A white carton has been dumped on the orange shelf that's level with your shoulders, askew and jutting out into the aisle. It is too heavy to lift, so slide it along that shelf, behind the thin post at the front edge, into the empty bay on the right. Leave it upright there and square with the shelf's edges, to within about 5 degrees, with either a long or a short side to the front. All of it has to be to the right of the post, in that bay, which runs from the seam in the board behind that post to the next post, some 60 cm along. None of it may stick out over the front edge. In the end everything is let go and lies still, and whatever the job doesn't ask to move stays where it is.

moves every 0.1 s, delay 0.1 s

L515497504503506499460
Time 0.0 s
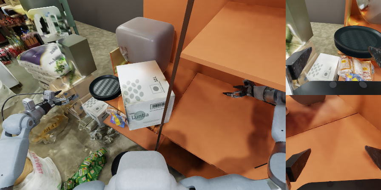C548 R641656403459559570585497552102e626631274 L383653397533524591594500466101e365666244

L529494508506512498460
L523497507504509498460
L521496508504509497460e497504514
L529493509506513497460e495513523
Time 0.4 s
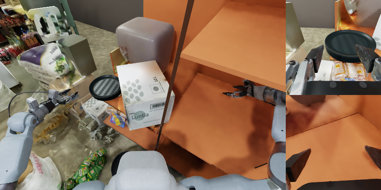C548 R641656403459559570585497552102e626631274 L394650399547516587588500453048e363671250

L521499508503509497460
L521496508504509496468
L529492508506512496482
L522496507504509496500
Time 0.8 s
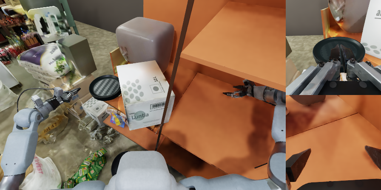C548 R641656403459559570585497552102e626631274 L405651403561510579579500439000e363680261

L522490506504509496500
L528486507506512496500
L524490506504510495500
L521492507504509496500e505505522
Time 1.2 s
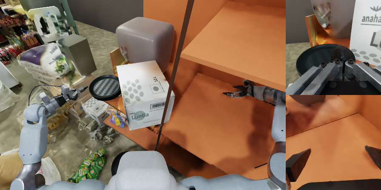C548 R641656403459559570585497552102e626631274 L415648406572502569570499428000e365695277

L527491508505512495500e507504528
L523497508502509496500
L522495508503509496500
L528491508504512495500
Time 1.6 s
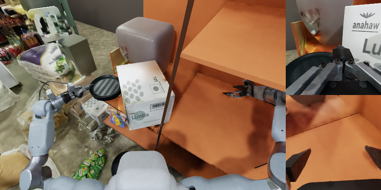C548 R641656403459559570585497552102e626631274 L425645408581494558558500419000e368697287

L522496508502509496500
L521495508503509495500e509498522
L527492508504512494500e513498529
L523498509501509496500
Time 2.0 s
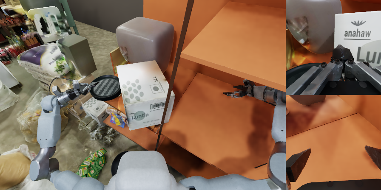C548 R641656403459559570585497552102e626631274 L436643411589485543544500410000e373699298

L519496508501508496500
L520493507502509495500
L524496508502509495500
L512497505501505498500
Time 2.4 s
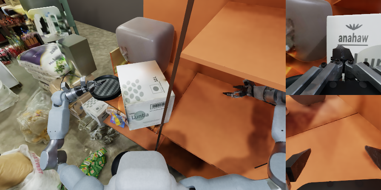C548 R641656403459559570585497552102e626631274 L445642413593479531532500405000e378699308

L508497504501504498500e505493510
L509496504501505497500e505492510
L512500505500505498500
L509498504500503498500
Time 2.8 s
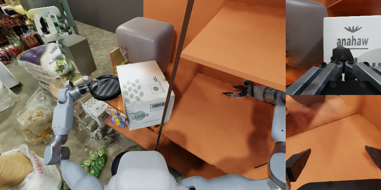C548 R641656403459559570585497552102e626631274 L449641414594476525526500403000e381698313

L507497503500503499500
L507498502500503499500
L507498503501503498500
L507498502501503498500
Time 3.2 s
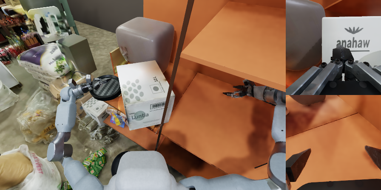C548 R641656403459559570585497552102e626631274 L452640415594473521522500402000e384698317

L506498502
L502498501
hold
hold
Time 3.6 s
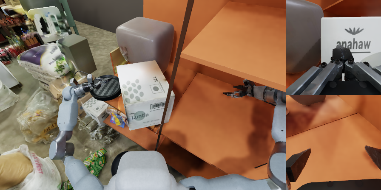C548 R641656403459559570585497552102e626631274 L453640416594472520520500402000e386698319

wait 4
L508500501
L516500503
L521501504500501500500
L520502504
L515501503
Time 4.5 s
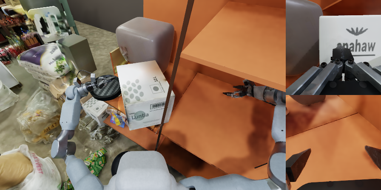C548 R641656403459559570585497552102e626631274 L460639417594472519520500402000e388698321

L510501502
L511499499500502500500
L514496495501503500500
L517494493502503501500e502494504
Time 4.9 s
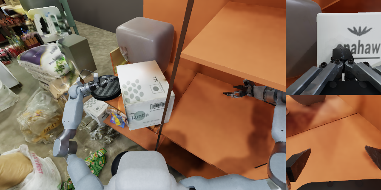C548 R641656403459559570585497552102e626631274 L463639418594472518519500402000e389698322

L522491490503504501500e503493505
L523492492502504501500
L523492494502504500500
L525491496502504500500
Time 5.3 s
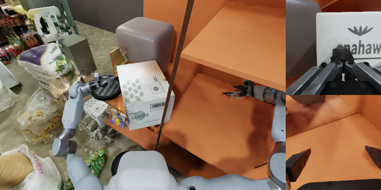C548 R641656403459559570585497552102e626631274 L464639418595473518519501402000e389697322

L527491497502504500500
L527491497502503499500
L528490497502503499500
L529490496503504500500
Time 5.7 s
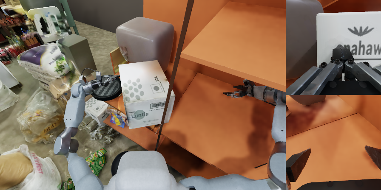C548 R641656403459559570585497552102e626631274 L467639422594473520521500402000e391696324

L529490495503504500500
L529490495503504500500
L530489494503505500500
L530489494503505499500
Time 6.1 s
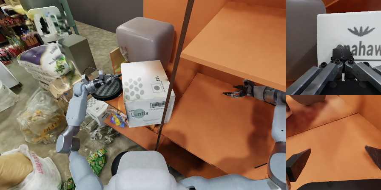C548 R641656403459559570585497552102e626631274 L470639425594473521522501402000e393696327

L531489493503505499500
L531489493502505500500
L532488493502505500500
L533488493503506500500
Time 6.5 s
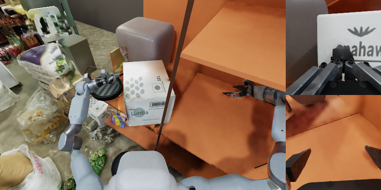C548 R641656403459559570585497552102e626631274 L473639428594473522522500403000e396695329

L533488492503506500500
L533488491503507499500
L533488490503507499500
L534487490503507500500e513490511
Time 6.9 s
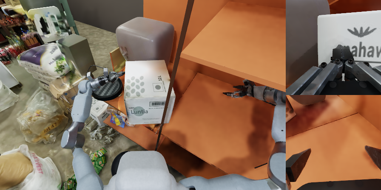C548 R641656403459559570585497552102e626631274 L476639432594473521522500402000e399693332

L534487489503507500500e513490510
L535487489504507500500
L535487489504507500500
L536486488503507500500
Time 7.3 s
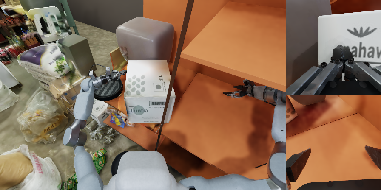C548 R641656403459559570585497552102e626631274 L480639435594473520521501402000e403691334

L536486487503507499500
L536486487503507499500
L537486486504508500500
L537485486504508500500
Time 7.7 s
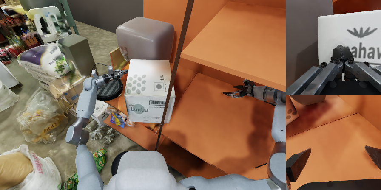C548 R641656403459559570585497552102e626631274 L484639438594473520521501402000e407689337

L538485486503508500500
L539485485503508500500
L539485485504508500500
L540484485504508499500
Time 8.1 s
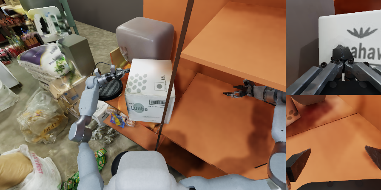C548 R641656403459559570585497552102e626631274 L487639440594473519520500402000e411687339

L540484484504508499500
L525490485503506500500
L511497485501505500500
L503501489500503500500
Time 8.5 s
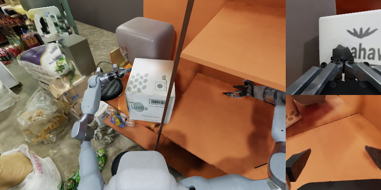C548 R641656403459559570585497552102e626631274 L489639441594473519519500402000e413686341

L497505495499502500500
L486504493
L474503492
L477501482
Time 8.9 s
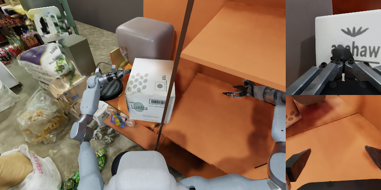C548 R641656403459559570585497552102e626631274 L484639438595473516516500401000e409688338

L488501471500501499500
L500502462501504500500e470513479
L501502463500504500500e472510479
L499504463500503501500
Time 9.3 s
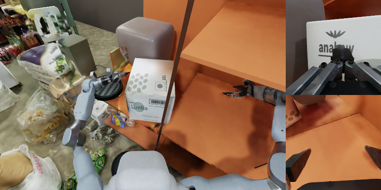C548 R641656403459559570585497552102e626631274 L480639426595472514514500401000e398692331

L500504464500503501500
L500501463500503501500
L499500462500504500500
L498501464500504500500
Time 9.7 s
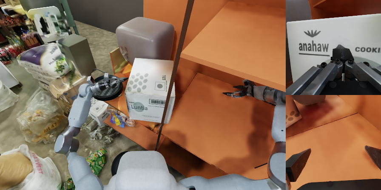C548 R641656403459559570585497552102e626631274 L479639411596472509510500400000e389696323

L498503465
L498502463500502501500
L499502463500503501500
L499501464500503500500
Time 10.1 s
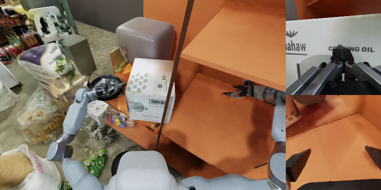C548 R641656403459559570585497552102e626631274 L478639397596472506506500400000e382699314

L498502464500503500500
L498502467500503501500
L499501480
L499501483500501500500
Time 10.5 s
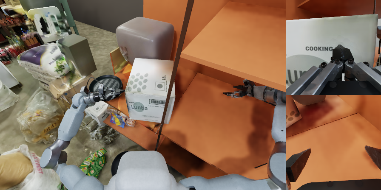C548 R641656403459559570585497552102e626631274 L477639384596472502502500400000e377699306

L499501483
L499502484500501500500
L499501486
L499501489500501500500
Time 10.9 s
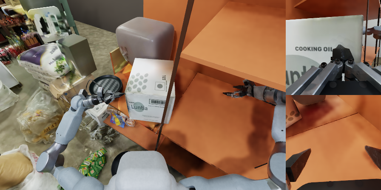C548 R641656403459559570585497552102e626631274 L477640379596472501501500400000e375700302

L499500491
L499501492
L499501492500501500500
L499501493
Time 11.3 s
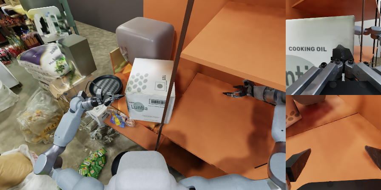C548 R641656403459559570585497552102e626631274 L476640376596472500500500400000e373699300

L499500493
L499500496
hold
hold
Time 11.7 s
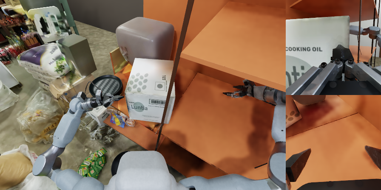C548 R641656403459559570585497552102e626631274 L476639374596472499499500400000e373699300

hold
L501501513499499500500
L503500526499498500500
L509500520
L512499507
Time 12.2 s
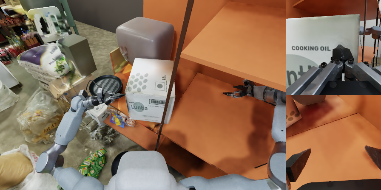C548 R641656403459559570585497552102e626631274 L478640380596472501501499400000e375700303

L511500499
L510500498
L510499496501501501500
L512499492501502501500
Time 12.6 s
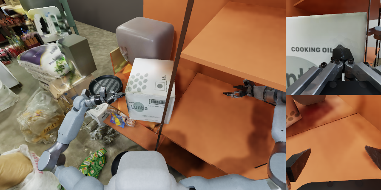C548 R641656403459559570585497552102e626631274 L481640380596472502501500400000e376700304

L514498489501503500500
L517498486502504500500
L519498485502505500500
L522498483501505500500
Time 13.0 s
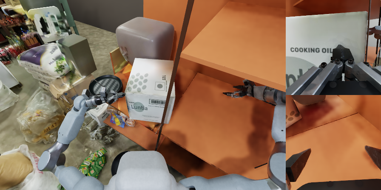C548 R641656403459559570585497552102e626631274 L481639380596472502502500400000e376700304

L526498480501506500500
L530499477501507500500
L532499476501507500500
L533499476501507500500
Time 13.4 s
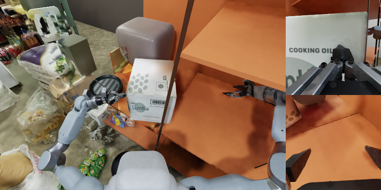C548 R641656403459559570585497552102e626631274 L484640378596472500499499400000e376700305

L531499478502506501500
L500500500500500500500
L500500500
L505499497
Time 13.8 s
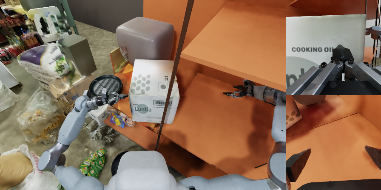C548 R641656403459559570585497552102e626631274 L485640376596472498498500400000e376701304

hold
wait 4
L500501496
L500501491
L500500488
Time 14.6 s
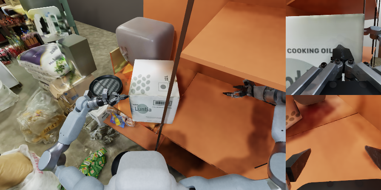C548 R641656403459559570585497552102e626631274 L485640375596472498497500400000e376701304

L500500488500501500500
L503500492
L506501497
L508499494501502500500
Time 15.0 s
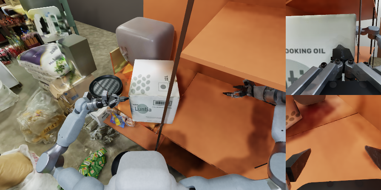C548 R641656403459559570585497552102e626631274 L485639372596472497497500400000e375700302

L510496489502503500500
L511495485502504499500
L513493481502505499500
L515494479502505499500
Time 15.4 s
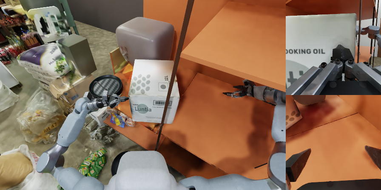C548 R641656403459559570585497552102e626631274 L486639372596473497497500400000e375701303

L517494477502506499500
L520494475502507499500
L521494475502507499500
L521495475502506499500
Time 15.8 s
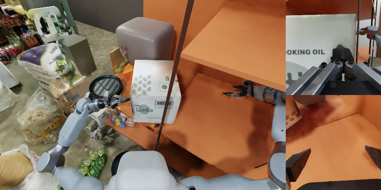C548 R641656403459559570585497552102e626631274 L489639369596472495494500400000e375701303

L520495476502506499500
L518495478502506499500
L518496478502506499500
L518496479502505500500
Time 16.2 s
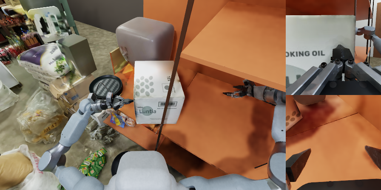C548 R641656403459559570585497552102e626631274 L492639366596472492492501400000e376701304

L518496479502505500500
L517496480501505499500
L517496480501505499500
L517497481501505499500
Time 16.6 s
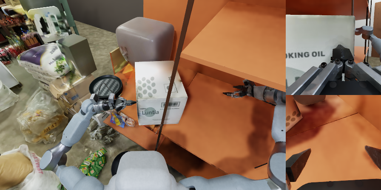C548 R641656403459559570585497552102e626631274 L496639363595472489489501401000e377702306

L517497482501505500500
L517497483501505500500
L516497483502504500500
L516498484502504499500
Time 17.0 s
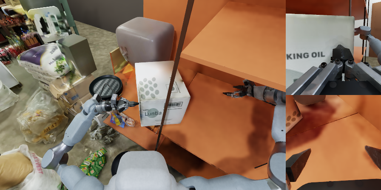C548 R641656403459559570585497552102e626631274 L499639361595472487487500401000e378702308

L516498485501504499500
L517498485501504500500
L516498486501504500500
L516498486501503500500
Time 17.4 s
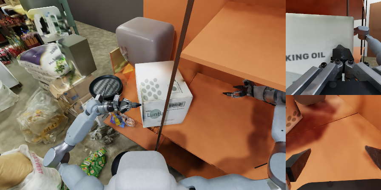C548 R641656403459559570585497552102e626631274 L503639358595472484484501401000e380703309

L516498487501503500500
L516499488500503500500
L516499489500503499500
L515499490501503499500
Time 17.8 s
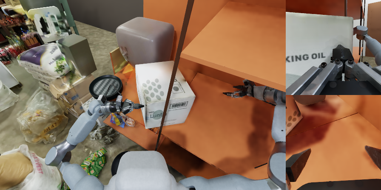C548 R641656403459559570585497552102e626631274 L507639356594472483482501402000e381703311

L515499490
L515499491500502500500
L515499491
L515500492500503500500
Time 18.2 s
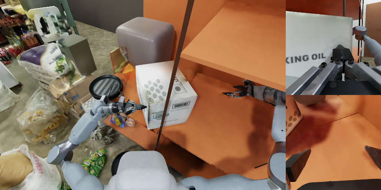C548 R641656403459559570585497552102e626631274 L510639355594472481480501402000e383704313

L515500492
L506502497
L497504502499500501500
L484504505
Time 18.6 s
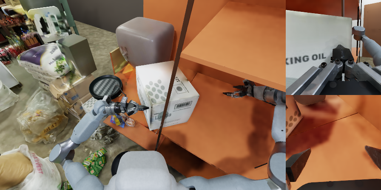C548 R641656403459559570585497552102e626631274 L512639353594472479478501402000e383704314

L472503508
L475501522500497500500
L485500533500495500500
L491499535500495500500
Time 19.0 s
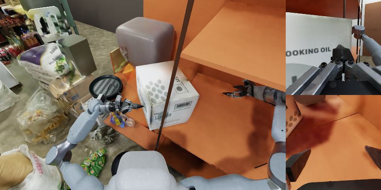C548 R641656403459559570585497552102e626631274 L503640361595473482481500402000e382703312

L491499534500495500500
L490500536499495499500
L491499534499495499500
L492500534500495500500
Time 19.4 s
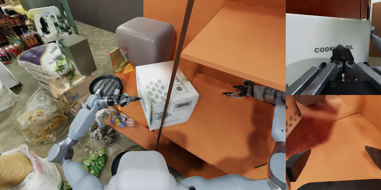C548 R641656403459559570585497552102e626631274 L500640375595473488488500401000e384702315

L491499535500495500500
L491499534500495499500
L490499534500496499500
L490499535500496500500
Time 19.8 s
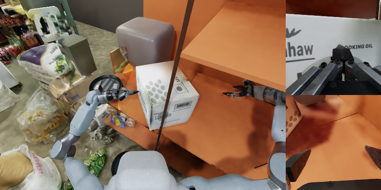C548 R641656403459559570585497552102e626631274 L496640388596473494494500400000e387700319

L491499535500495500500
L491499535500495500500
L491500535500495500500
L491499532500495499500
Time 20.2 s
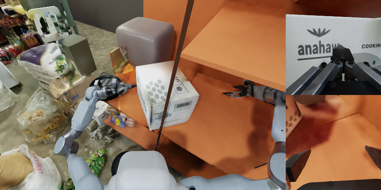C548 R641656403459559570585497552102e626631274 L493640402596473501501500400000e391698324

L494499520500497499500
L496500516500498500500
L496499516500498500500
L496499516
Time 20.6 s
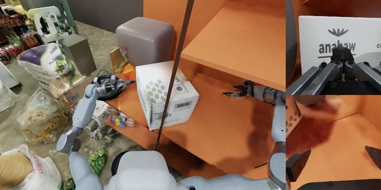C548 R641656403459559570585497552102e626631274 L491640410596473504504500400000e393696327

L496500513500498500500
L497500511
L498499509
L499500508500499500500
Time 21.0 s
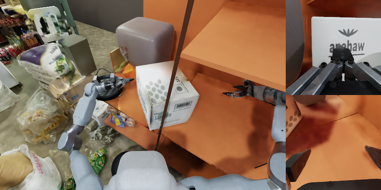C548 R641656403459559570585497552102e626631274 L489640414596473506506500400000e395695328

L499500508
L499500508500498500500
L500500506
L500500503
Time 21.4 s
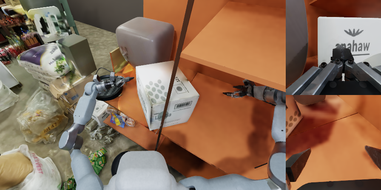C548 R641656403459559570585497552102e626631274 L489640417596473508508500400000e396694329

hold
hold
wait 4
L504500504
L508500507
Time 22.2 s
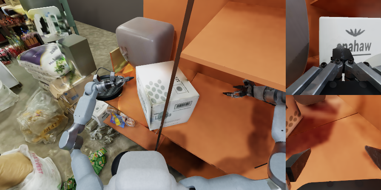C548 R641656403459559570585497552102e626631274 L489640418596473508509500400000e397694330

L511500508
L510500508
L508500506
L507500504
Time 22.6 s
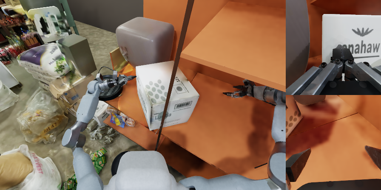C548 R641656403459559570585497552102e626631274 L493640420596473508508500400000e400693332

L510496499501501499500
L516493494502502500500
L520490490502503500500
L525487486503504500500
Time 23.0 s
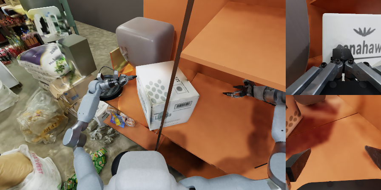C548 R641656403459559570585497552102e626631274 L494640420596473507508501400000e401693333

L526488488502504499500
L526488490502505499500
L526488490502505499500
L526488490503505499500
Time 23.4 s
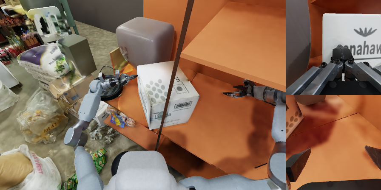C548 R641656403459559570585497552102e626631274 L496639423596473508509500400000e403692335

L527487490503505499500
L528487491503506500500
L528487490503506500500
L528487490503505499500
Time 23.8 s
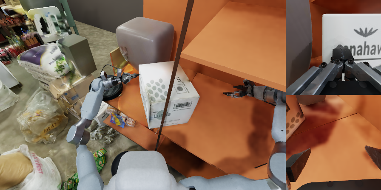C548 R641656403459559570585497552102e626631274 L500639426596474508508501400000e407691337

L528487490503505499500
L529487490502506499500
L529487491502506499500
L528486490503506499500
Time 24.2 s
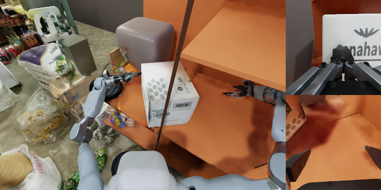C548 R641656403459559570585497552102e626631274 L503639429596473507508500400000e411689340

L528486490503506499500
L529487490503505499500
L529486490503505499500
L529486490503506500500
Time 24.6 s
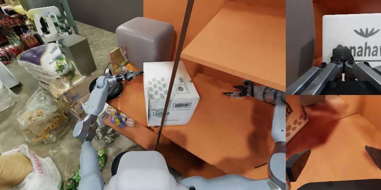C548 R641656403459559570585497552102e626631274 L506639431596473506507501400000e416687342

L529486490503506500500
L529486490503506499500
L529486490503505499500
L529486490502505499500
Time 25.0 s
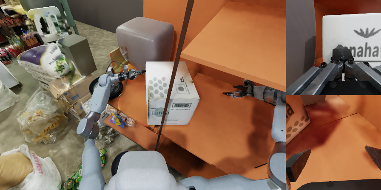C548 R641656403459559570585497552102e626631274 L510639434596473505506501400000e422684344

L529486489502505499500
L530486489503505499500
L530486489503504499500e517487505
L530486490503504499500e513489504
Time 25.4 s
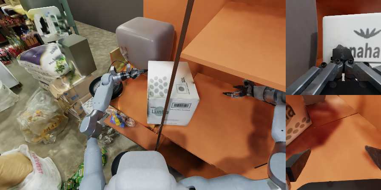C548 R641656403459559570585497552102e626631274 L514639436596473505506501400000e426682346

L531486489503503500500
L531486489502502499500
L531486488502503499500
L531487487503503499500
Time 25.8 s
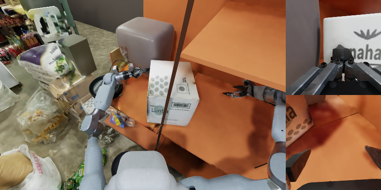C548 R641656403459559570585497552102e626631274 L518638439596473508509501400000e428680346

L528486486503504499500
L527486485502504499500
L513493488501503499500
L500499491500501499500
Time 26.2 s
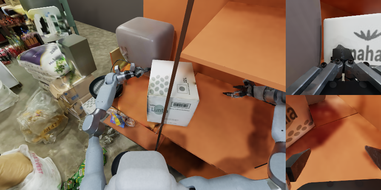C548 R641656403459559570585497552102e626631274 L520638440596473510510501401000e429680346

L493504497499500499500
L488508504498499499500
L477508504
L465504500
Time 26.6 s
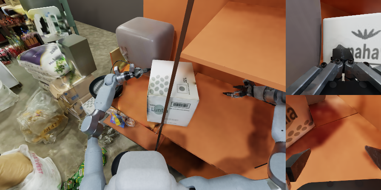C548 R641656403459559570585497552102e626631274 L516640440596473511511500401000e424682345

L475500484500502500500e471505490
L493500469500504500500e468510487
L504503464500505501500
L504503462500506500500
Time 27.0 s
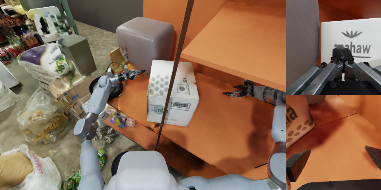C548 R641656403459559570585497552102e626631274 L509639431596473508508500400000e414685341

L501501462500505500500
L500501464500505500500
L500500463500505500500
L501501463500505500500
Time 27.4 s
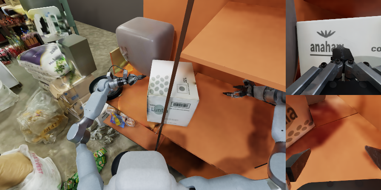C548 R641656403459559570585497552102e626631274 L509640417596473501501500400000e405690336

L500501465500505500500
L500501465500505500500
L499501464500504500500
L499501467500504500500
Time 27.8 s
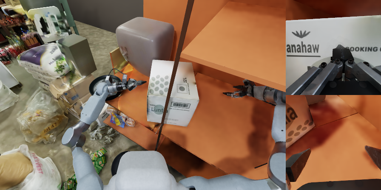C548 R641656403459559570585497552102e626631274 L509640403596473495495500400000e399692332

L500501478500503500500
L500501483499502500500
L499500484499502500500
L499500484
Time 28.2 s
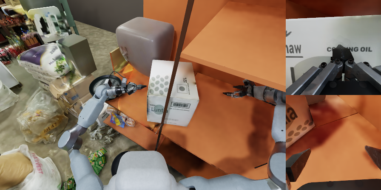C548 R641656403459559570585497552102e626631274 L509640394596473492491500400000e395694328

L499500487500502500500
L499501489
L499501491
L499501492499501499500
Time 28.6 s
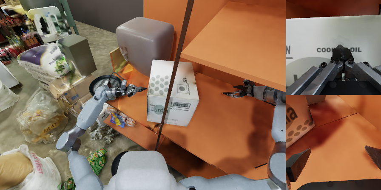C548 R641656403459559570585497552102e626631274 L509640390596473490489501401000e393695327

L499500492
L499501493500501500500
L498500494
L498500496
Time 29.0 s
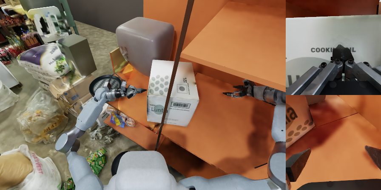C548 R641656403459559570585497552102e626631274 L509640387595473488488500401000e392695325

L498500498
hold
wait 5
L501500516
L503500531500498500500
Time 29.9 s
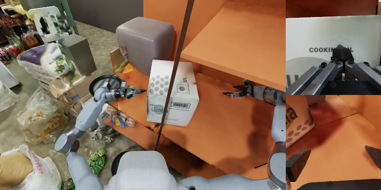C548 R641656403459559570585497552102e626631274 L508640388595472488488500401000e393695327

L504500538499496500500
L502499537500497500500
L503499538500497500500
L503499539500496500500
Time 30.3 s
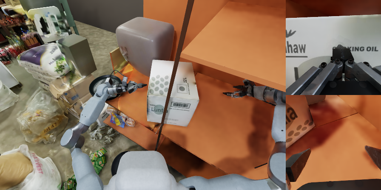C548 R641656403459559570585497552102e626631274 L510640403596472492492500400000e401692333

L502499538500497500500
L503499538500497500500
L503500537500496500500
L509500525
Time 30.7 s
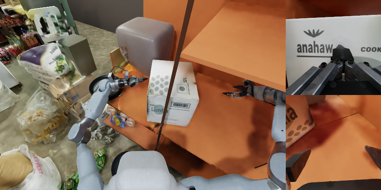C548 R641656403459559570585497552102e626631274 L512640418596472496496500400000e410689339

L515499515
L515499505
L511499500
L511496496502501500500
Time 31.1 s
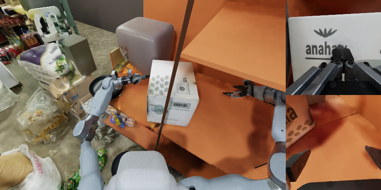C548 R641656403459559570585497552102e626631274 L516640422596472498497499400000e415687341

L516493489502503500500
L520491485502504501500
L525488481503505500500
L526488483503505500500
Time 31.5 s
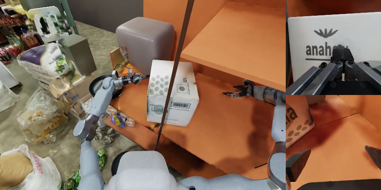C548 R641656403459559570585497552102e626631274 L517639421596473497497500400000e416686342

L526488486503505500500
L528489488503505500500
L530489490503504500500
L531488491503504500500
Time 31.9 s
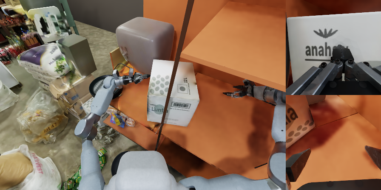C548 R641656403459559570585497552102e626631274 L519639422596473496496501400000e418685343

L532488491502505500500
L532488491502505499500
L532488491502504499500
L535488492503504500500
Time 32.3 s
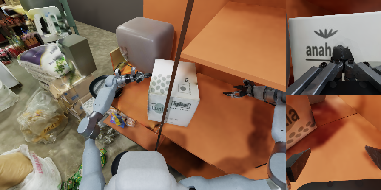C548 R641656403459559570585497552102e626631274 L522639424596473495495500400000e423683345

L536488492503505500500
L537488492503505500500
L538488493502504500500
L538488491502504500500
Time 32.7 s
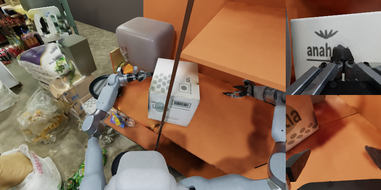C548 R641656403459559570585497552102e626631274 L526639427596473495495501400000e430681346

L538488490503504499500
L540488491503502499500
L542488491e520489503
L540488488502502500500e517488503
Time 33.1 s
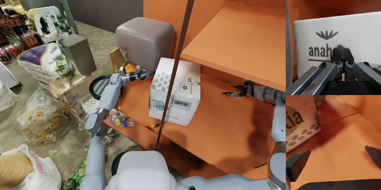C548 R641656403459559570585497552102e626631274 L529639430596473496497501400000e433680347

L500500500500500500500
L500500500500500500500
L503494498
L500497497
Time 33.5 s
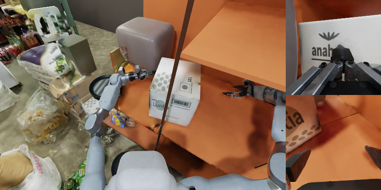C548 R641656403459559570585497552102e626631274 L529637430596471497497500400000e432680347

L497500500e496499499
hold
hold
hold
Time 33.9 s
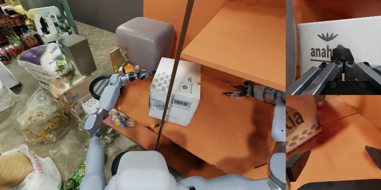C548 R641656403459559570585497552102e626631274 L528638430595470497497500400000e432680347

hold
hold
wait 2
L502502499500500501500
L504504498500501502500
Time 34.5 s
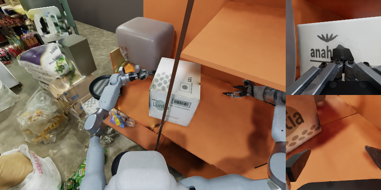C548 R641656403459559570585497552102e626631274 L528637430596471497497500400000e432680347

L510502495
L515499493500502501500
L518498489501503501500
L522496486501504501500
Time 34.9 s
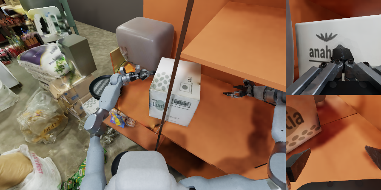C548 R641656403459559570585497552102e626631274 L529638430596472497497500400000e432680347

L524496487501504501500
L525497488501503501500
L526498490
L529498491
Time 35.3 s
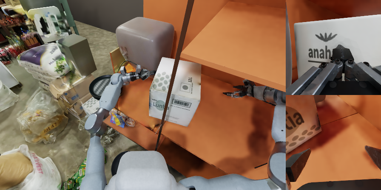C548 R641656403459559570585497552102e626631274 L530637430596472497497501400000e433679347

L531498491501502500500
L535498491e513494502
L538498490501502501500e515493502
L539498489501502502500
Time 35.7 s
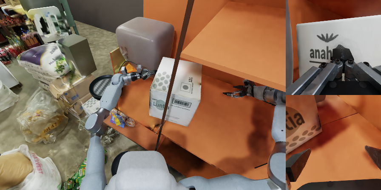C548 R641656403459559570585497552102e626631274 L532637431596471499500501400000e433679347

L540497487501502501500
L540497485502503501500
L500500500500500500500
L500500500
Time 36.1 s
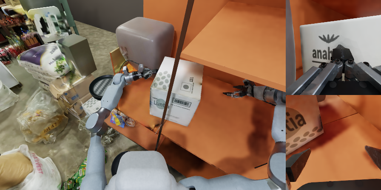C548 R641656403459559570585497552102e626631274 L535637433596471502503501400000e434678347

L497500497
L499500496
L501500496
L502501497
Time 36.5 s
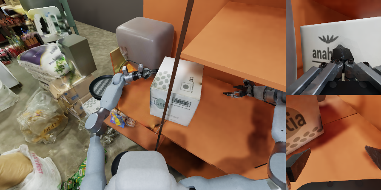C548 R641656403459559570585497552102e626631274 L534637433596472502503501400000e433678347

L501501498
L501501498
L501501498
R491494494500506501460 L490500489500503500500
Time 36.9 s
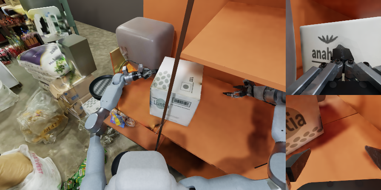C548 R641656403459559570585497552102e627631271 L533636433596472502503501400000e431678347

R481489489500511501460 L479500479500506501500
R473486485501509501460 L475500478500506501500
R473488484501508501460e488485462 L482500474500505500500
R475490484501510501460e482480463 L488501467500506500500
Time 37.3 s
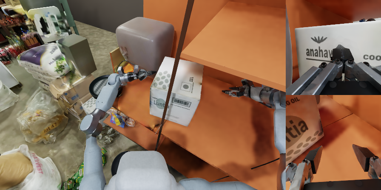C548 R634650399469557576593499538048e626629259 L525636425596472496496501400000e424680345

R478492482500511500460 L490502462500506500500
R483497487499506501467 L494501474500504500500
R481496484501504501481e482486476 L494502474500505500500
R481495479502507501500e476484466 L492501468499506500500
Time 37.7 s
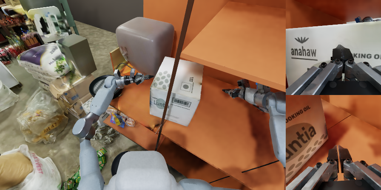C548 R626647393478555580597500526000e619624247 L521636413596473489489501401000e413683341

R478494474502507500500 L487501464499506500500
R484498482501504500500 L493501475500504500500
R484499480502502501500e476489474 L495501475500504500500
R482498474504502501500e467487466 L493501469500505500500
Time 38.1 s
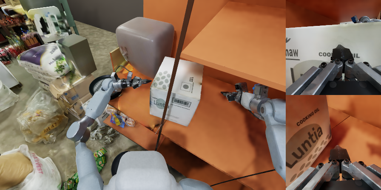C548 R619644385483552584598501520000e611621234 L517636401595472483483501401000e406685337

R481498469504503500500 L489501465500505500500
R481501469504502501500 L498501471500504500500
R480499469505501501500e467500463 L506501478
R480498469506501501500e459496465 L510501481500503500500
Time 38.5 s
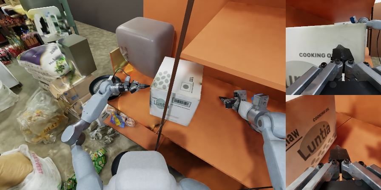C548 R611642373485545588599500517000e600620220 L515636390594472479479501402000e400687333

R482501468505501501500 L507501488
R481502467504500501500 L505501495
R480498468505500501500e466511467 L505501498
R479497469506500501500e463512468 L507499493
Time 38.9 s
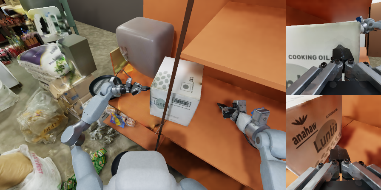C548 R603641361485538591599500516000e587623206 L517636388593472478477501403000e400688333

R481500469505501501500 L509497489500502500500
R480499469505501502500 L511496485501504500500
R480498469506500501500 L513495481502505500500
R480498468506500501500 L514493477502506500500
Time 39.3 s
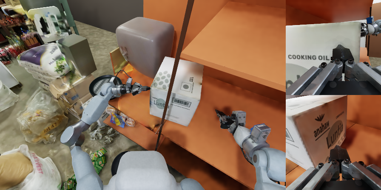C548 R595640348486531594599500515000e574632194 L517636387594472478478501403000e400688333

R480498469505501501500 L515492474503507499500
R480498469505501501500e484546473 L515493473503507499500
R479498469506500501500e489552475 L515493472503507499500
R479495469507500501500 L515493471502507500500
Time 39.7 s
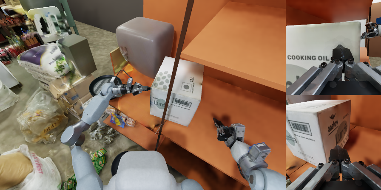C548 R587639336487524596599500514000e565649183 L518636386594473478477502403000e400688333

R480496469506500500500 L515493471502507500500
R480496469506500500500e483554486 L515493471502507499500
R480497470506501501500e487557489 L514493471502507499500
R487497482504500500500 L515493469502507499500
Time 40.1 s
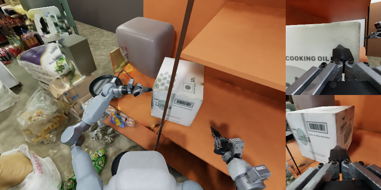C548 R579638323487516598599501513000e559666178 L520636384593473476476501403000e400688333

R496499494 L516493467502507499500
L516493466502508499500
Re510506500 L515494466502508499500
Re512507500 L515494467502508499500
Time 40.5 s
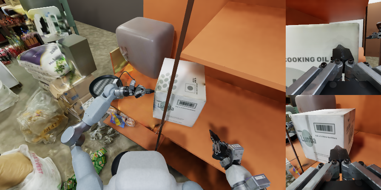C548 R578638322487515598599500513000e558673177 L522635381593473475474501403000e400689333

L516494464502508499500
L516495463503508500500
L516495463503508500500
L516495465502508500500
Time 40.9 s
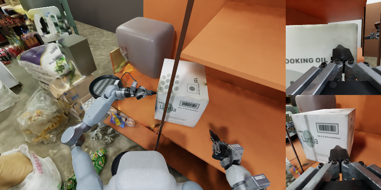C548 R578637322487515598599500513000e561675177 L524635377592473473472502404000e400689333

L516496465502508499500
Re506503500 L516496465502508499500
Re506503500 L516496465502509500500
L517497463502509500500
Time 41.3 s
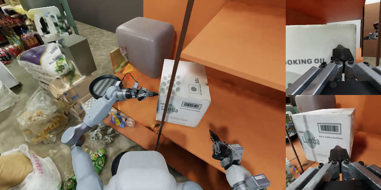C548 R578637322487515598599500513000e561675177 L526635374592472472471501404000e400690333

L518497462502509500500
L518497462502509500500
L518497464502508500500
L517498465502508500500
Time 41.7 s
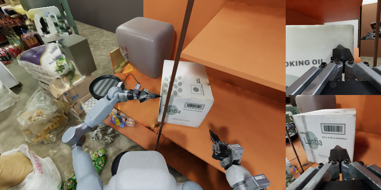C548 R578637322487515598599500513000e562675177 L529635370591473470469501405000e401690333

L517498466502508500500
L517498466502508500500
L517499466501507500500
L518499466501507500500
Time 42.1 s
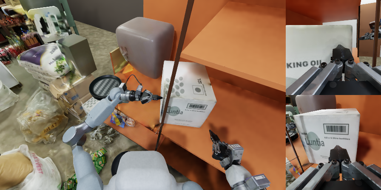C548 R578637322487515598599500513000e562675177 L532635367591472468467501405000e401690334

L517499466502507500500
L517499467502507500500
L517499466502508500500
L517499466501508500500
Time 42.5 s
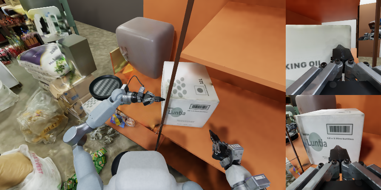C548 R578637322487515598599500513000e562675177 L535635363590472467466502406000e402690334

L517500467501507500500
L517500469502507500500
L517500468502507500500
L517500468501507500500
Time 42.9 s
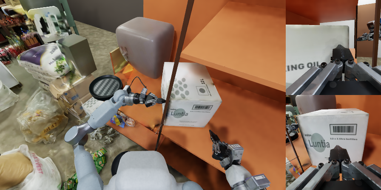C548 R578637322487515598599500513000e562675177 L538635360590472465464502407000e404691335

L517501469501506500500
L517501470501506501500
L517501469502507501500
L517501469502507501500e513504507
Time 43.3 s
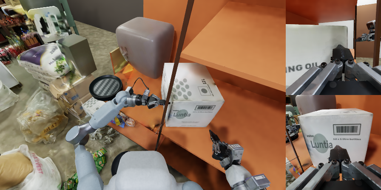C548 R578637322487515598599500513000e562675177 L541635357589472465463501407000e405691336

L518501469502506501500e513505507
L517501470501506500500
L517501471501506500500
L515501473501506500500
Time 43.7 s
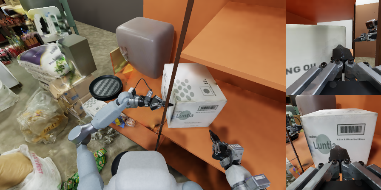C548 R578637322487515598599500513000e562675177 L544635354589472463462502407000e407692337

L513501474501506501500
L506504488500503501500
L500507500499501501500
L493507507
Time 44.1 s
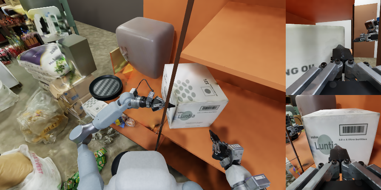C548 R578637322487515598599500513000e562675177 L546635353588472462461501408000e408692338

L488506512
L487503516500501501500
L492502510
L497500510
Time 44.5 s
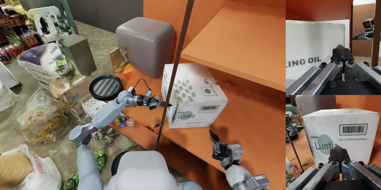C548 R578637322487515598599500513000e562675177 L541636357588472460459501409000e408692337

L499501509
L500500510
L500501508500501500500
L500501507
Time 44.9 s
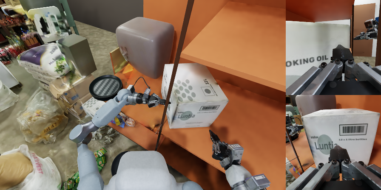C548 R578637322487515598599500513000e562675177 L541636360587473460458501409000e409691338

L500501508
L499500508500501500500
L500500505
L501500503
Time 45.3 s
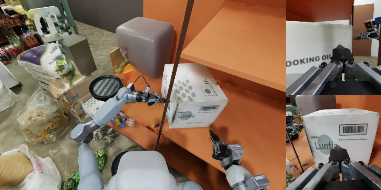C548 R578637322487515598599500513000e562675177 L540636363587472459458501409000e411691339

hold
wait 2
L505501500
L508500502499501501500
L510500503
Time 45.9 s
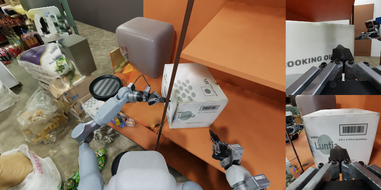C548 R578637322487515598599500513000e562675177 L542636363587473458457500410000e412691340

L509499503
L509500502
L508500502
L508499497500501500500
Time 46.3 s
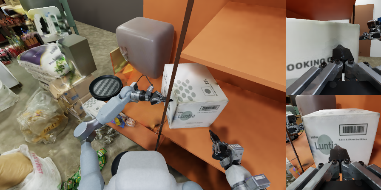C548 R578637322487515598599500513000e562675177 L545636364586473458456500410000e415690341

L509497493500502500500
L510496489501502500500
L512495485502503500500
L513495484502503500500
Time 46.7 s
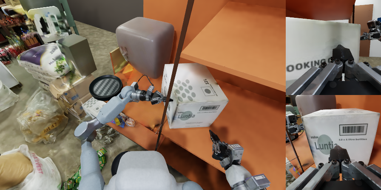C548 R578637322487515598599500513000e562675177 L545636364586473457456500410000e416690341

L514495483
L515495482
L516496481
L517496480
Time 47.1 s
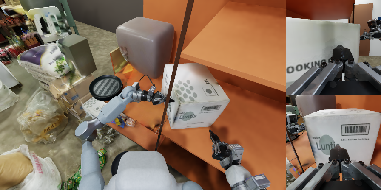C548 R578637322487515598599500513000e562675177 L548636362586473457455500410000e417689342

L517496480
L517496480
L517496479500503499500
L517496479500503499500
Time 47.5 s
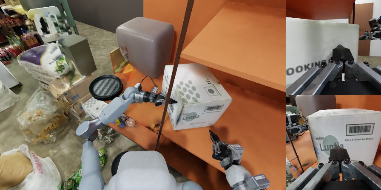C548 R578637322487515598599500513000e562675177 L551636360586473457456500410000e418690342

L517496479501503499500
L517496480501503499500
L517497480501503499500
L517497480
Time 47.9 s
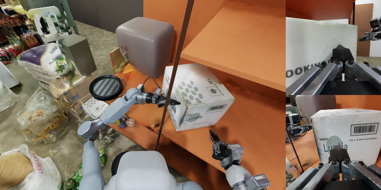C548 R578637322487515598599500513000e562675177 L555635357586473457455500411000e420690343

L516497481
L517498481
L517498482
L517498482
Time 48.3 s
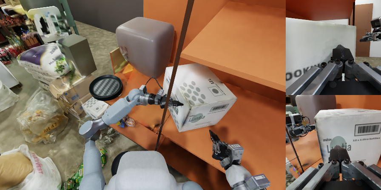C548 R578637322487515598599500513000e562675177 L558635355586472457455500411000e422690344

L517498482
L517499482e508493503
L517499483e508492503
L518499483
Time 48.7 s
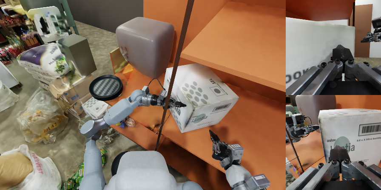C548 R578637322487515598599500513000e562675177 L561635354585472456455501411000e424689344

L519499483
L519499483
L519500484500501500500
L518500485
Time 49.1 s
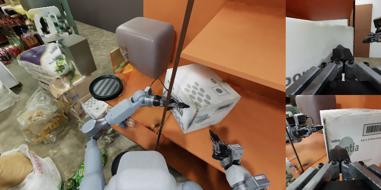C548 R578637322487515598599500513000e562675177 L565635352586472456455500411000e426688345

L518500485e508493503
L518500485e508491503
L519501486501500501500
L519500486
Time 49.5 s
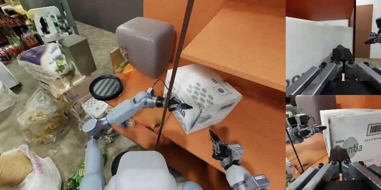C548 R578637322487515598599500513000e562675177 L569635350586471457455500411000e427687346

L519500486
L519501487
L519501488
L519501490
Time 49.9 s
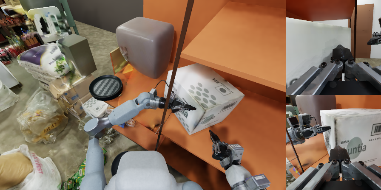C548 R578637322487515598599500513000e562675177 L573634348585471457455501411000e429686346

L519502490500500501500e509490503
L520502491e509489502
L520502491
L519502492500499501500
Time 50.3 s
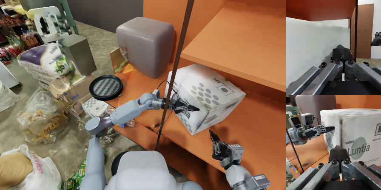C548 R578637322487515598599500513000e562675177 L577634347586471457455501411000e432684347

L520502492
L520502493
L519503493
L518503494e510489502
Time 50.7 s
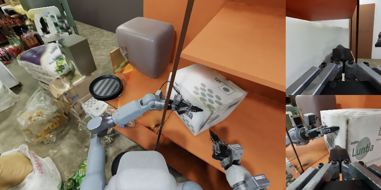C548 R578637322487515598599500513000e562675177 L580634345586471457456500410000e434682347

L518503495e508487502
L511506496
L505508498
L498507501
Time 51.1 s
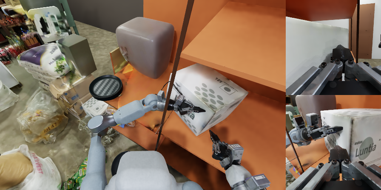C548 R578637322487515598599500513000e562675177 L582634345586471457456501410000e435680348

L494507503
L492506506
L492503506e490494498
L493501504e491493498
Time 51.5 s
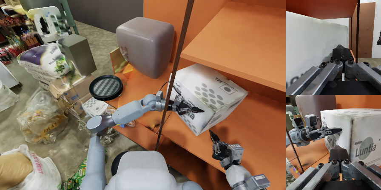C548 R578637322487515598599500513000e562675177 L580636346586472458456500410000e433680347

L493501503
L493500503
L492500503
L495500502
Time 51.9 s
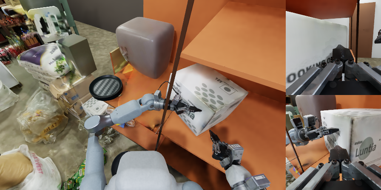C548 R578637322487515598599500513000e562675177 L577636347586472458456500410000e431679347

L498500501
hold
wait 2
R499500504500501500500 L489500512499498501500
R498500508 L480500523499496501500
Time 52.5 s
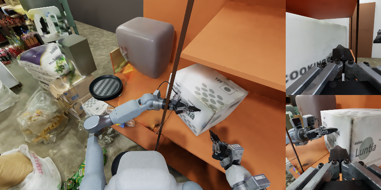C548 R578637322487514598599500513000e562675177 L576637348587473458456499410000e428679346

R497501510500502500500 L477499527500495500500
R497501510 L480499527500496500500
R497502509499502499500e508495501 L481499530500496500500
R498502509e512497501 L481499533500495500500
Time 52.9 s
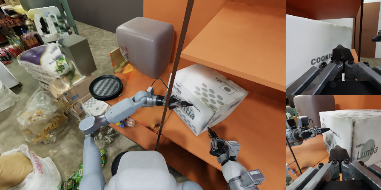C548 R578637326490514598600500510000e561671177 L567636359589473463461499408000e423679345

R495502509500501500500 L481500534501495500500
R496501510 L481500534501495500500
R497502510499502499500e508493502 L482499534500495500500
R498502509e512495502 L482500534500495500500
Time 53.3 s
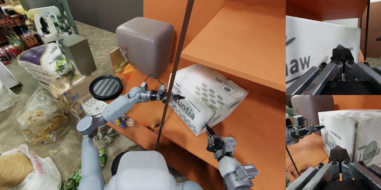C548 R577637330493514599600500508000e563668177 L560636372591473468467499406000e420679344

R495502509499501500500 L482500534500495500500
R497501509500502500500 L481501535500494500500
R498502510e510494503 L481501534500494500500
R497502510500502500500e516495503 L481500534500495500500
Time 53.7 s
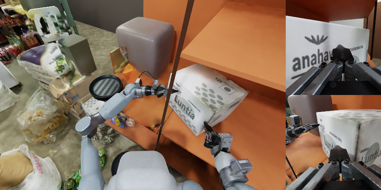C548 R576637333495514599600500505000e565665178 L553637385593473475473499404000e419678343

R495501509 L482500534501495500500
R496502509499501499500 L482500535501495500500
R497502510499502499500 L483500533500495500500
R497501510e512491504 L483500534500495500500
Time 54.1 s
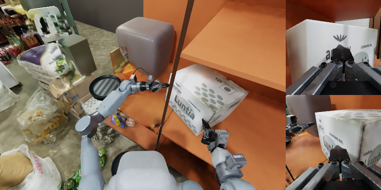C548 R574637338497515599600500503000e569661180 L545637400594472481480500402000e421677344

R499502510500502500500e517493505 L485501534500495500500
R498501510500502500500 L487501536500495501500
R499502509499503500500 L488501533500495501500
R503502509499504499500e510490505 L502500529500495500500
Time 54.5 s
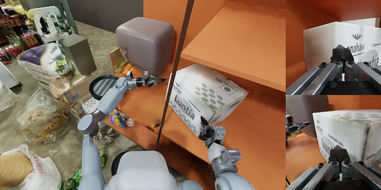C548 R574637341500515599600501500000e572657181 L540637411595473486485499401000e425676345

R506501508500504499500e516493506 L515501522500496500500
R502501507500502500500 L521501515
R502501504 L510499510501498500500
R502501503500502500500e511498504 L507499508
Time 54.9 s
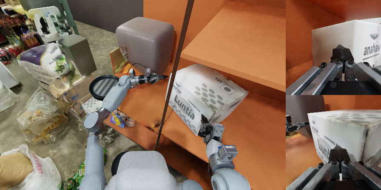C548 R576638343504515599600500496000e575654183 L546637417596473489488499401000e432675347

R504500503e513499504 L510500506
R501500504500501500500 L513500503500499500500
R502500503 L510500502
R502500502500502499500e508498503 L508500502
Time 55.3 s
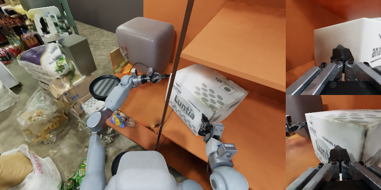C548 R577638345507515599600500493000e578653184 L550637419596473491490499401000e436675348

R503500502e511500504 L508500502
R500500502 L508500503500499500500
R501500502500501500500 L507500503
R502500502 L506500502
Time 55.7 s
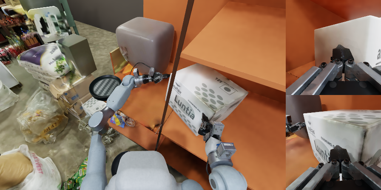C548 R578638345509514599600500491000e580653185 L553637420596472491490499400000e438675348

Re505499502 L503500501
Re505500502
hold
hold
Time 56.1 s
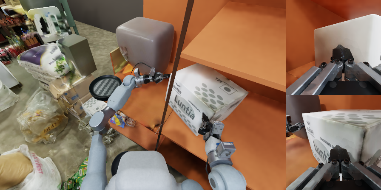C548 R578638346509515598600500491000e581652185 L553638420596472491490499400000e438675348

hold
R503500501500501500500 L502498495501498501500
R507500503500502500500 L504497489
R508500504500503500500 L505498484
R508500504500503500500 L507500487
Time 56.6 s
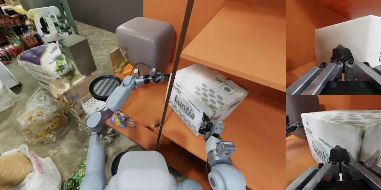C548 R580638346511515598599500489000e582651186 L555637417596473493493500400000e435675347

R507497502e508498504 L509499486501502500500
R507495501501502500500e510501503 L511497483502503499500
R507493500 L513495479502505499500
R509491500502502500500 L517494473501506500500
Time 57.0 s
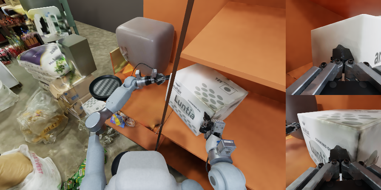C548 R581638347512515598599500487000e583651186 L556637415596473493493501400000e433675347

R511491499502503500500 L517495473501506500500
R513491498502503500500 L517495472502507500500
R517491498502504500500 L519495470502507500500
R521491497502505500500 L520495468502507500500
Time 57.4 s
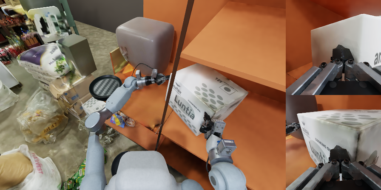C548 R581638347512515598599500488000e584651186 L556637415596473493493501400000e433675347

R525491496502506500500e503505499 L521495466502508500500
R528491496502506500500e503506499 L522495464502508500500
R530491496502507500500 L523495462501508500500
R531491496502508500500 L524496461501509500500
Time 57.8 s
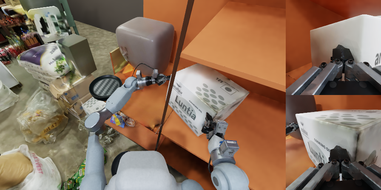C548 R586638346514515598599500486000e584653186 L558636413596474493493501400000e432675347

R529491496502507500500 L523496461502509500500
R529491496503507499500 L523496461502509500500e505494501
R530491496503507500500 L523496461502509499500
R528491497502506500500 L523497462502508500500
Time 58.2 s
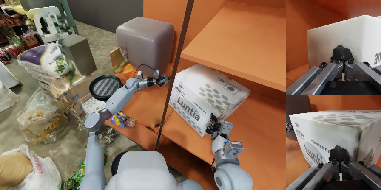C548 R590638345517515597598500482000e584654186 L560636411596473492492501400000e432675347

R527491497502506500500 L522496463502508500500
R528491497502506500500 L522497462502508500500
R527491497502506500500 L522497463501508500500
R528491498502506500500 L522497462501509500500
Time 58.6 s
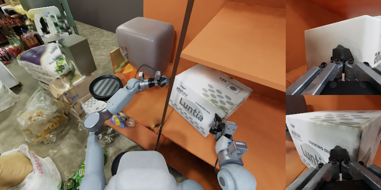C548 R595638345520515597598500480000e585654186 L562636409596473492492501400000e432674347

R527491498502506500500 L522497463502509500500
R527491498502506500500e495496500 L522497463502508500500
R528491498502506500500e495495500 L522497462501508500500
R528491498502506500500 L522497462501508500500
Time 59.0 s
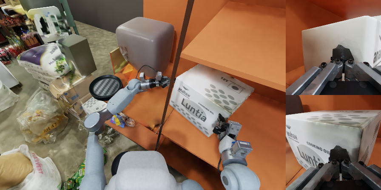C548 R601638344523515596597500477000e584654186 L564636407596473492492501400000e432674347

R525491498503506500500 L521498463502509500500e507493501
R524491498503506500500 L521498464502509500500e507493501
R526491498502506499500 L522498463502508501500
R527492498502506499500 L522498463501508501500
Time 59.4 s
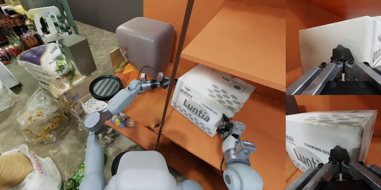C548 R605638344526515595597500474000e584653186 L565636405596473491491501400000e432673347

R528492499502506500500 L522498462501508501500
R527492499502506500500 L522498463502508501500
R527492499502506500500 L522498463502508500500
R527493499502506500500 L522498463502509500500
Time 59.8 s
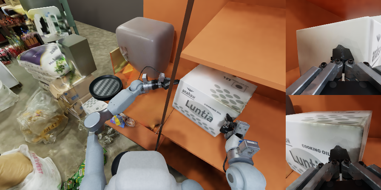C548 R610638344529515594596500471000e585652186 L567636403596473490490501400000e432673347

R528493499502506500500 L522498463501509500500
R526493500502505500500 L522499464501508500500
R525493500502505500500 L522498465501507500500
R525493500502505500500e497491503 L522498465501508500500
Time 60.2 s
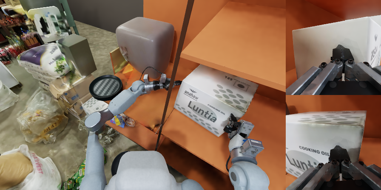C548 R615638344532515594595500468000e585651187 L569636401596473489489501401000e433673347

R524493500502505500500e497490503 L521499466501508500500
R522492501502504500500 L521498467501507500500
R520492501502504500500 L520498468501507500500
R521492502502504500500 L520498468501507500500
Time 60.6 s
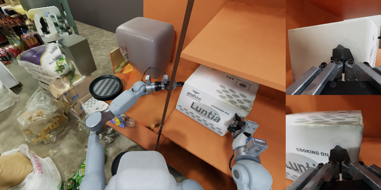C548 R621638345535515592593500464000e585649188 L572637399596473488488501401000e434673347

R521492502502504499500 L520498468501507500500
R521493502502504499500 L521499468501507500500
R521493502502504500500 L521499469501506500500e509493501
R521493502502504500500 L521499469501506500500e509493501
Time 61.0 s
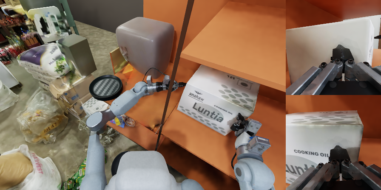C548 R625638345538515591592500462000e586647189 L574637397595472488487501401000e435673347

R520493502502504500500 L520499469502506501500
R520493502502504500500 L520499470501507501500
R520493503502504499500 L520499470501507501500
R520493503502504499500e501489506 L520499470501506500500
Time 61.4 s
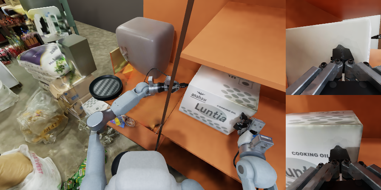C548 R630638346541515590591500459000e587645190 L576637395595473487486501401000e436671347

R516494503502503500500e499491504 L518499472501506500500
R514494502 L517499473501506500500
R507496501 L509500484500504500500
R503498500501501500500 L503501493500502500500
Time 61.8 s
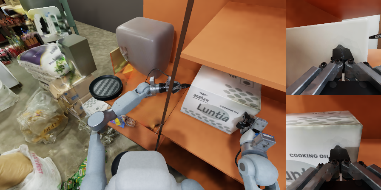C548 R633638347542515589590500457000e588644191 L578637394595473486486501401000e437671347

R501499500 L499502499500501500500
R500500500500500500500 L496502503499500500500
L497502503
R498500497 L495502504
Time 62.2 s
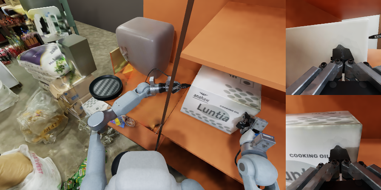C548 R633638347543515589590500457000e587644191 L577637395595473486486501401000e436671347

R496500494 L492501505
R496500494500499500500 L491501507
R495500495 L492501507
R496500495 L493501505
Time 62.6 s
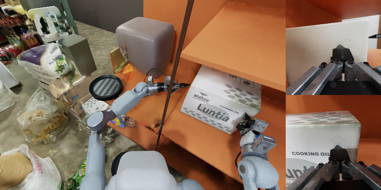C548 R632637344542515589590500457000e586645190 L575637396595473486486501401000e436672347

R496500495500499500500 L493500506
R496500495 L492500506
R498500496 L494500504
R499501499 L497500502
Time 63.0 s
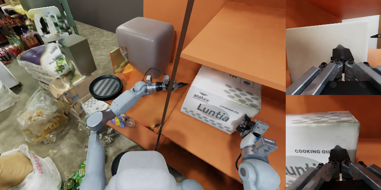C548 R631637343541515590591500458000e584648188 L572637398595473486486501401000e435672347

hold
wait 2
R494501489500499500540 L485500502500500500540
R489501477500499500540 L470500504500500500540
R494499483501500500540 L477500505500500500540
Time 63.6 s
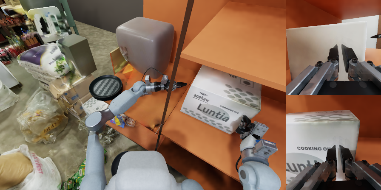C548 R628638338541515590591500459028e581651186 L566637399595473486486501401028e432672347

R494498486501500500532 L482500502500500500532
R491500483500500500520 L481500500500501500520
R492498482500501500510 L477500503500500500510
R495499490 L487500502
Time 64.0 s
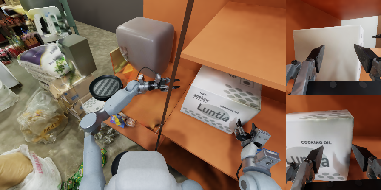C548 R626638332541515590591500458059e576657182 L558637401595473486486501401059e426672345

R496499493e499513497 L491500500
R495500492e500515496 L490500499
R495498492 L488500502
R496499493 L490500501
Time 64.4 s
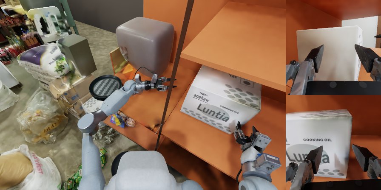C548 R624638329541515590591500458059e573661180 L554637401595473486486501401059e423672344

R497499494 L493500500
R497499494 L493500500
R497499494 L493500500
R497500494 L493500500
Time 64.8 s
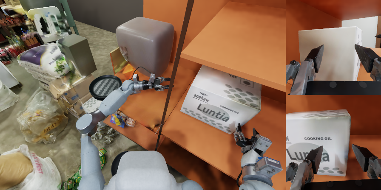C548 R623638326541515590591500458059e572664179 L551637401595473486486501401059e421673344

R497500496 L495500500
R498499499
hold
Re503504500
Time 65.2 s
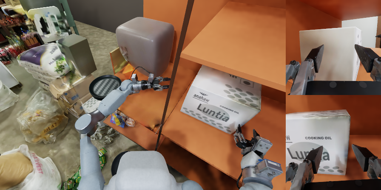C548 R623638326541515590591500458059e571665179 L550637402595473486486501401059e420673343

Re503504500
hold
hold
hold
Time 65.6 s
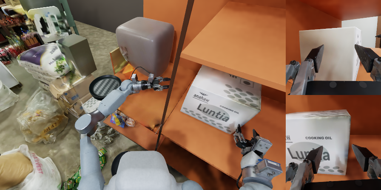C548 R622638326541515590591500458059e571665179 L550637401595473486486501401059e420673343

hold
hold
hold
hold
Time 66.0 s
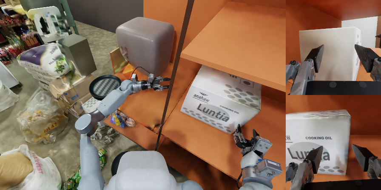C548 R622638326541515590591500458059e571666179 L550637401595473486486501401059e420673343

hold
hold
hold
hold
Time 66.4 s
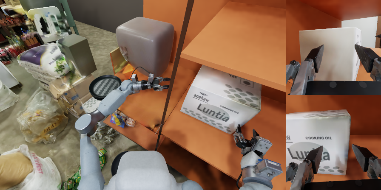C548 R622638326541515590591500458059e571666179 L550637401595473486486501401059e420673343

hold
hold
hold
hold
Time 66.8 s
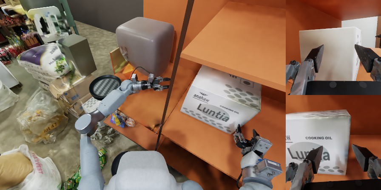C548 R622638326541515590591500458059e571666179 L550637401595473486486501401059e420673343

done
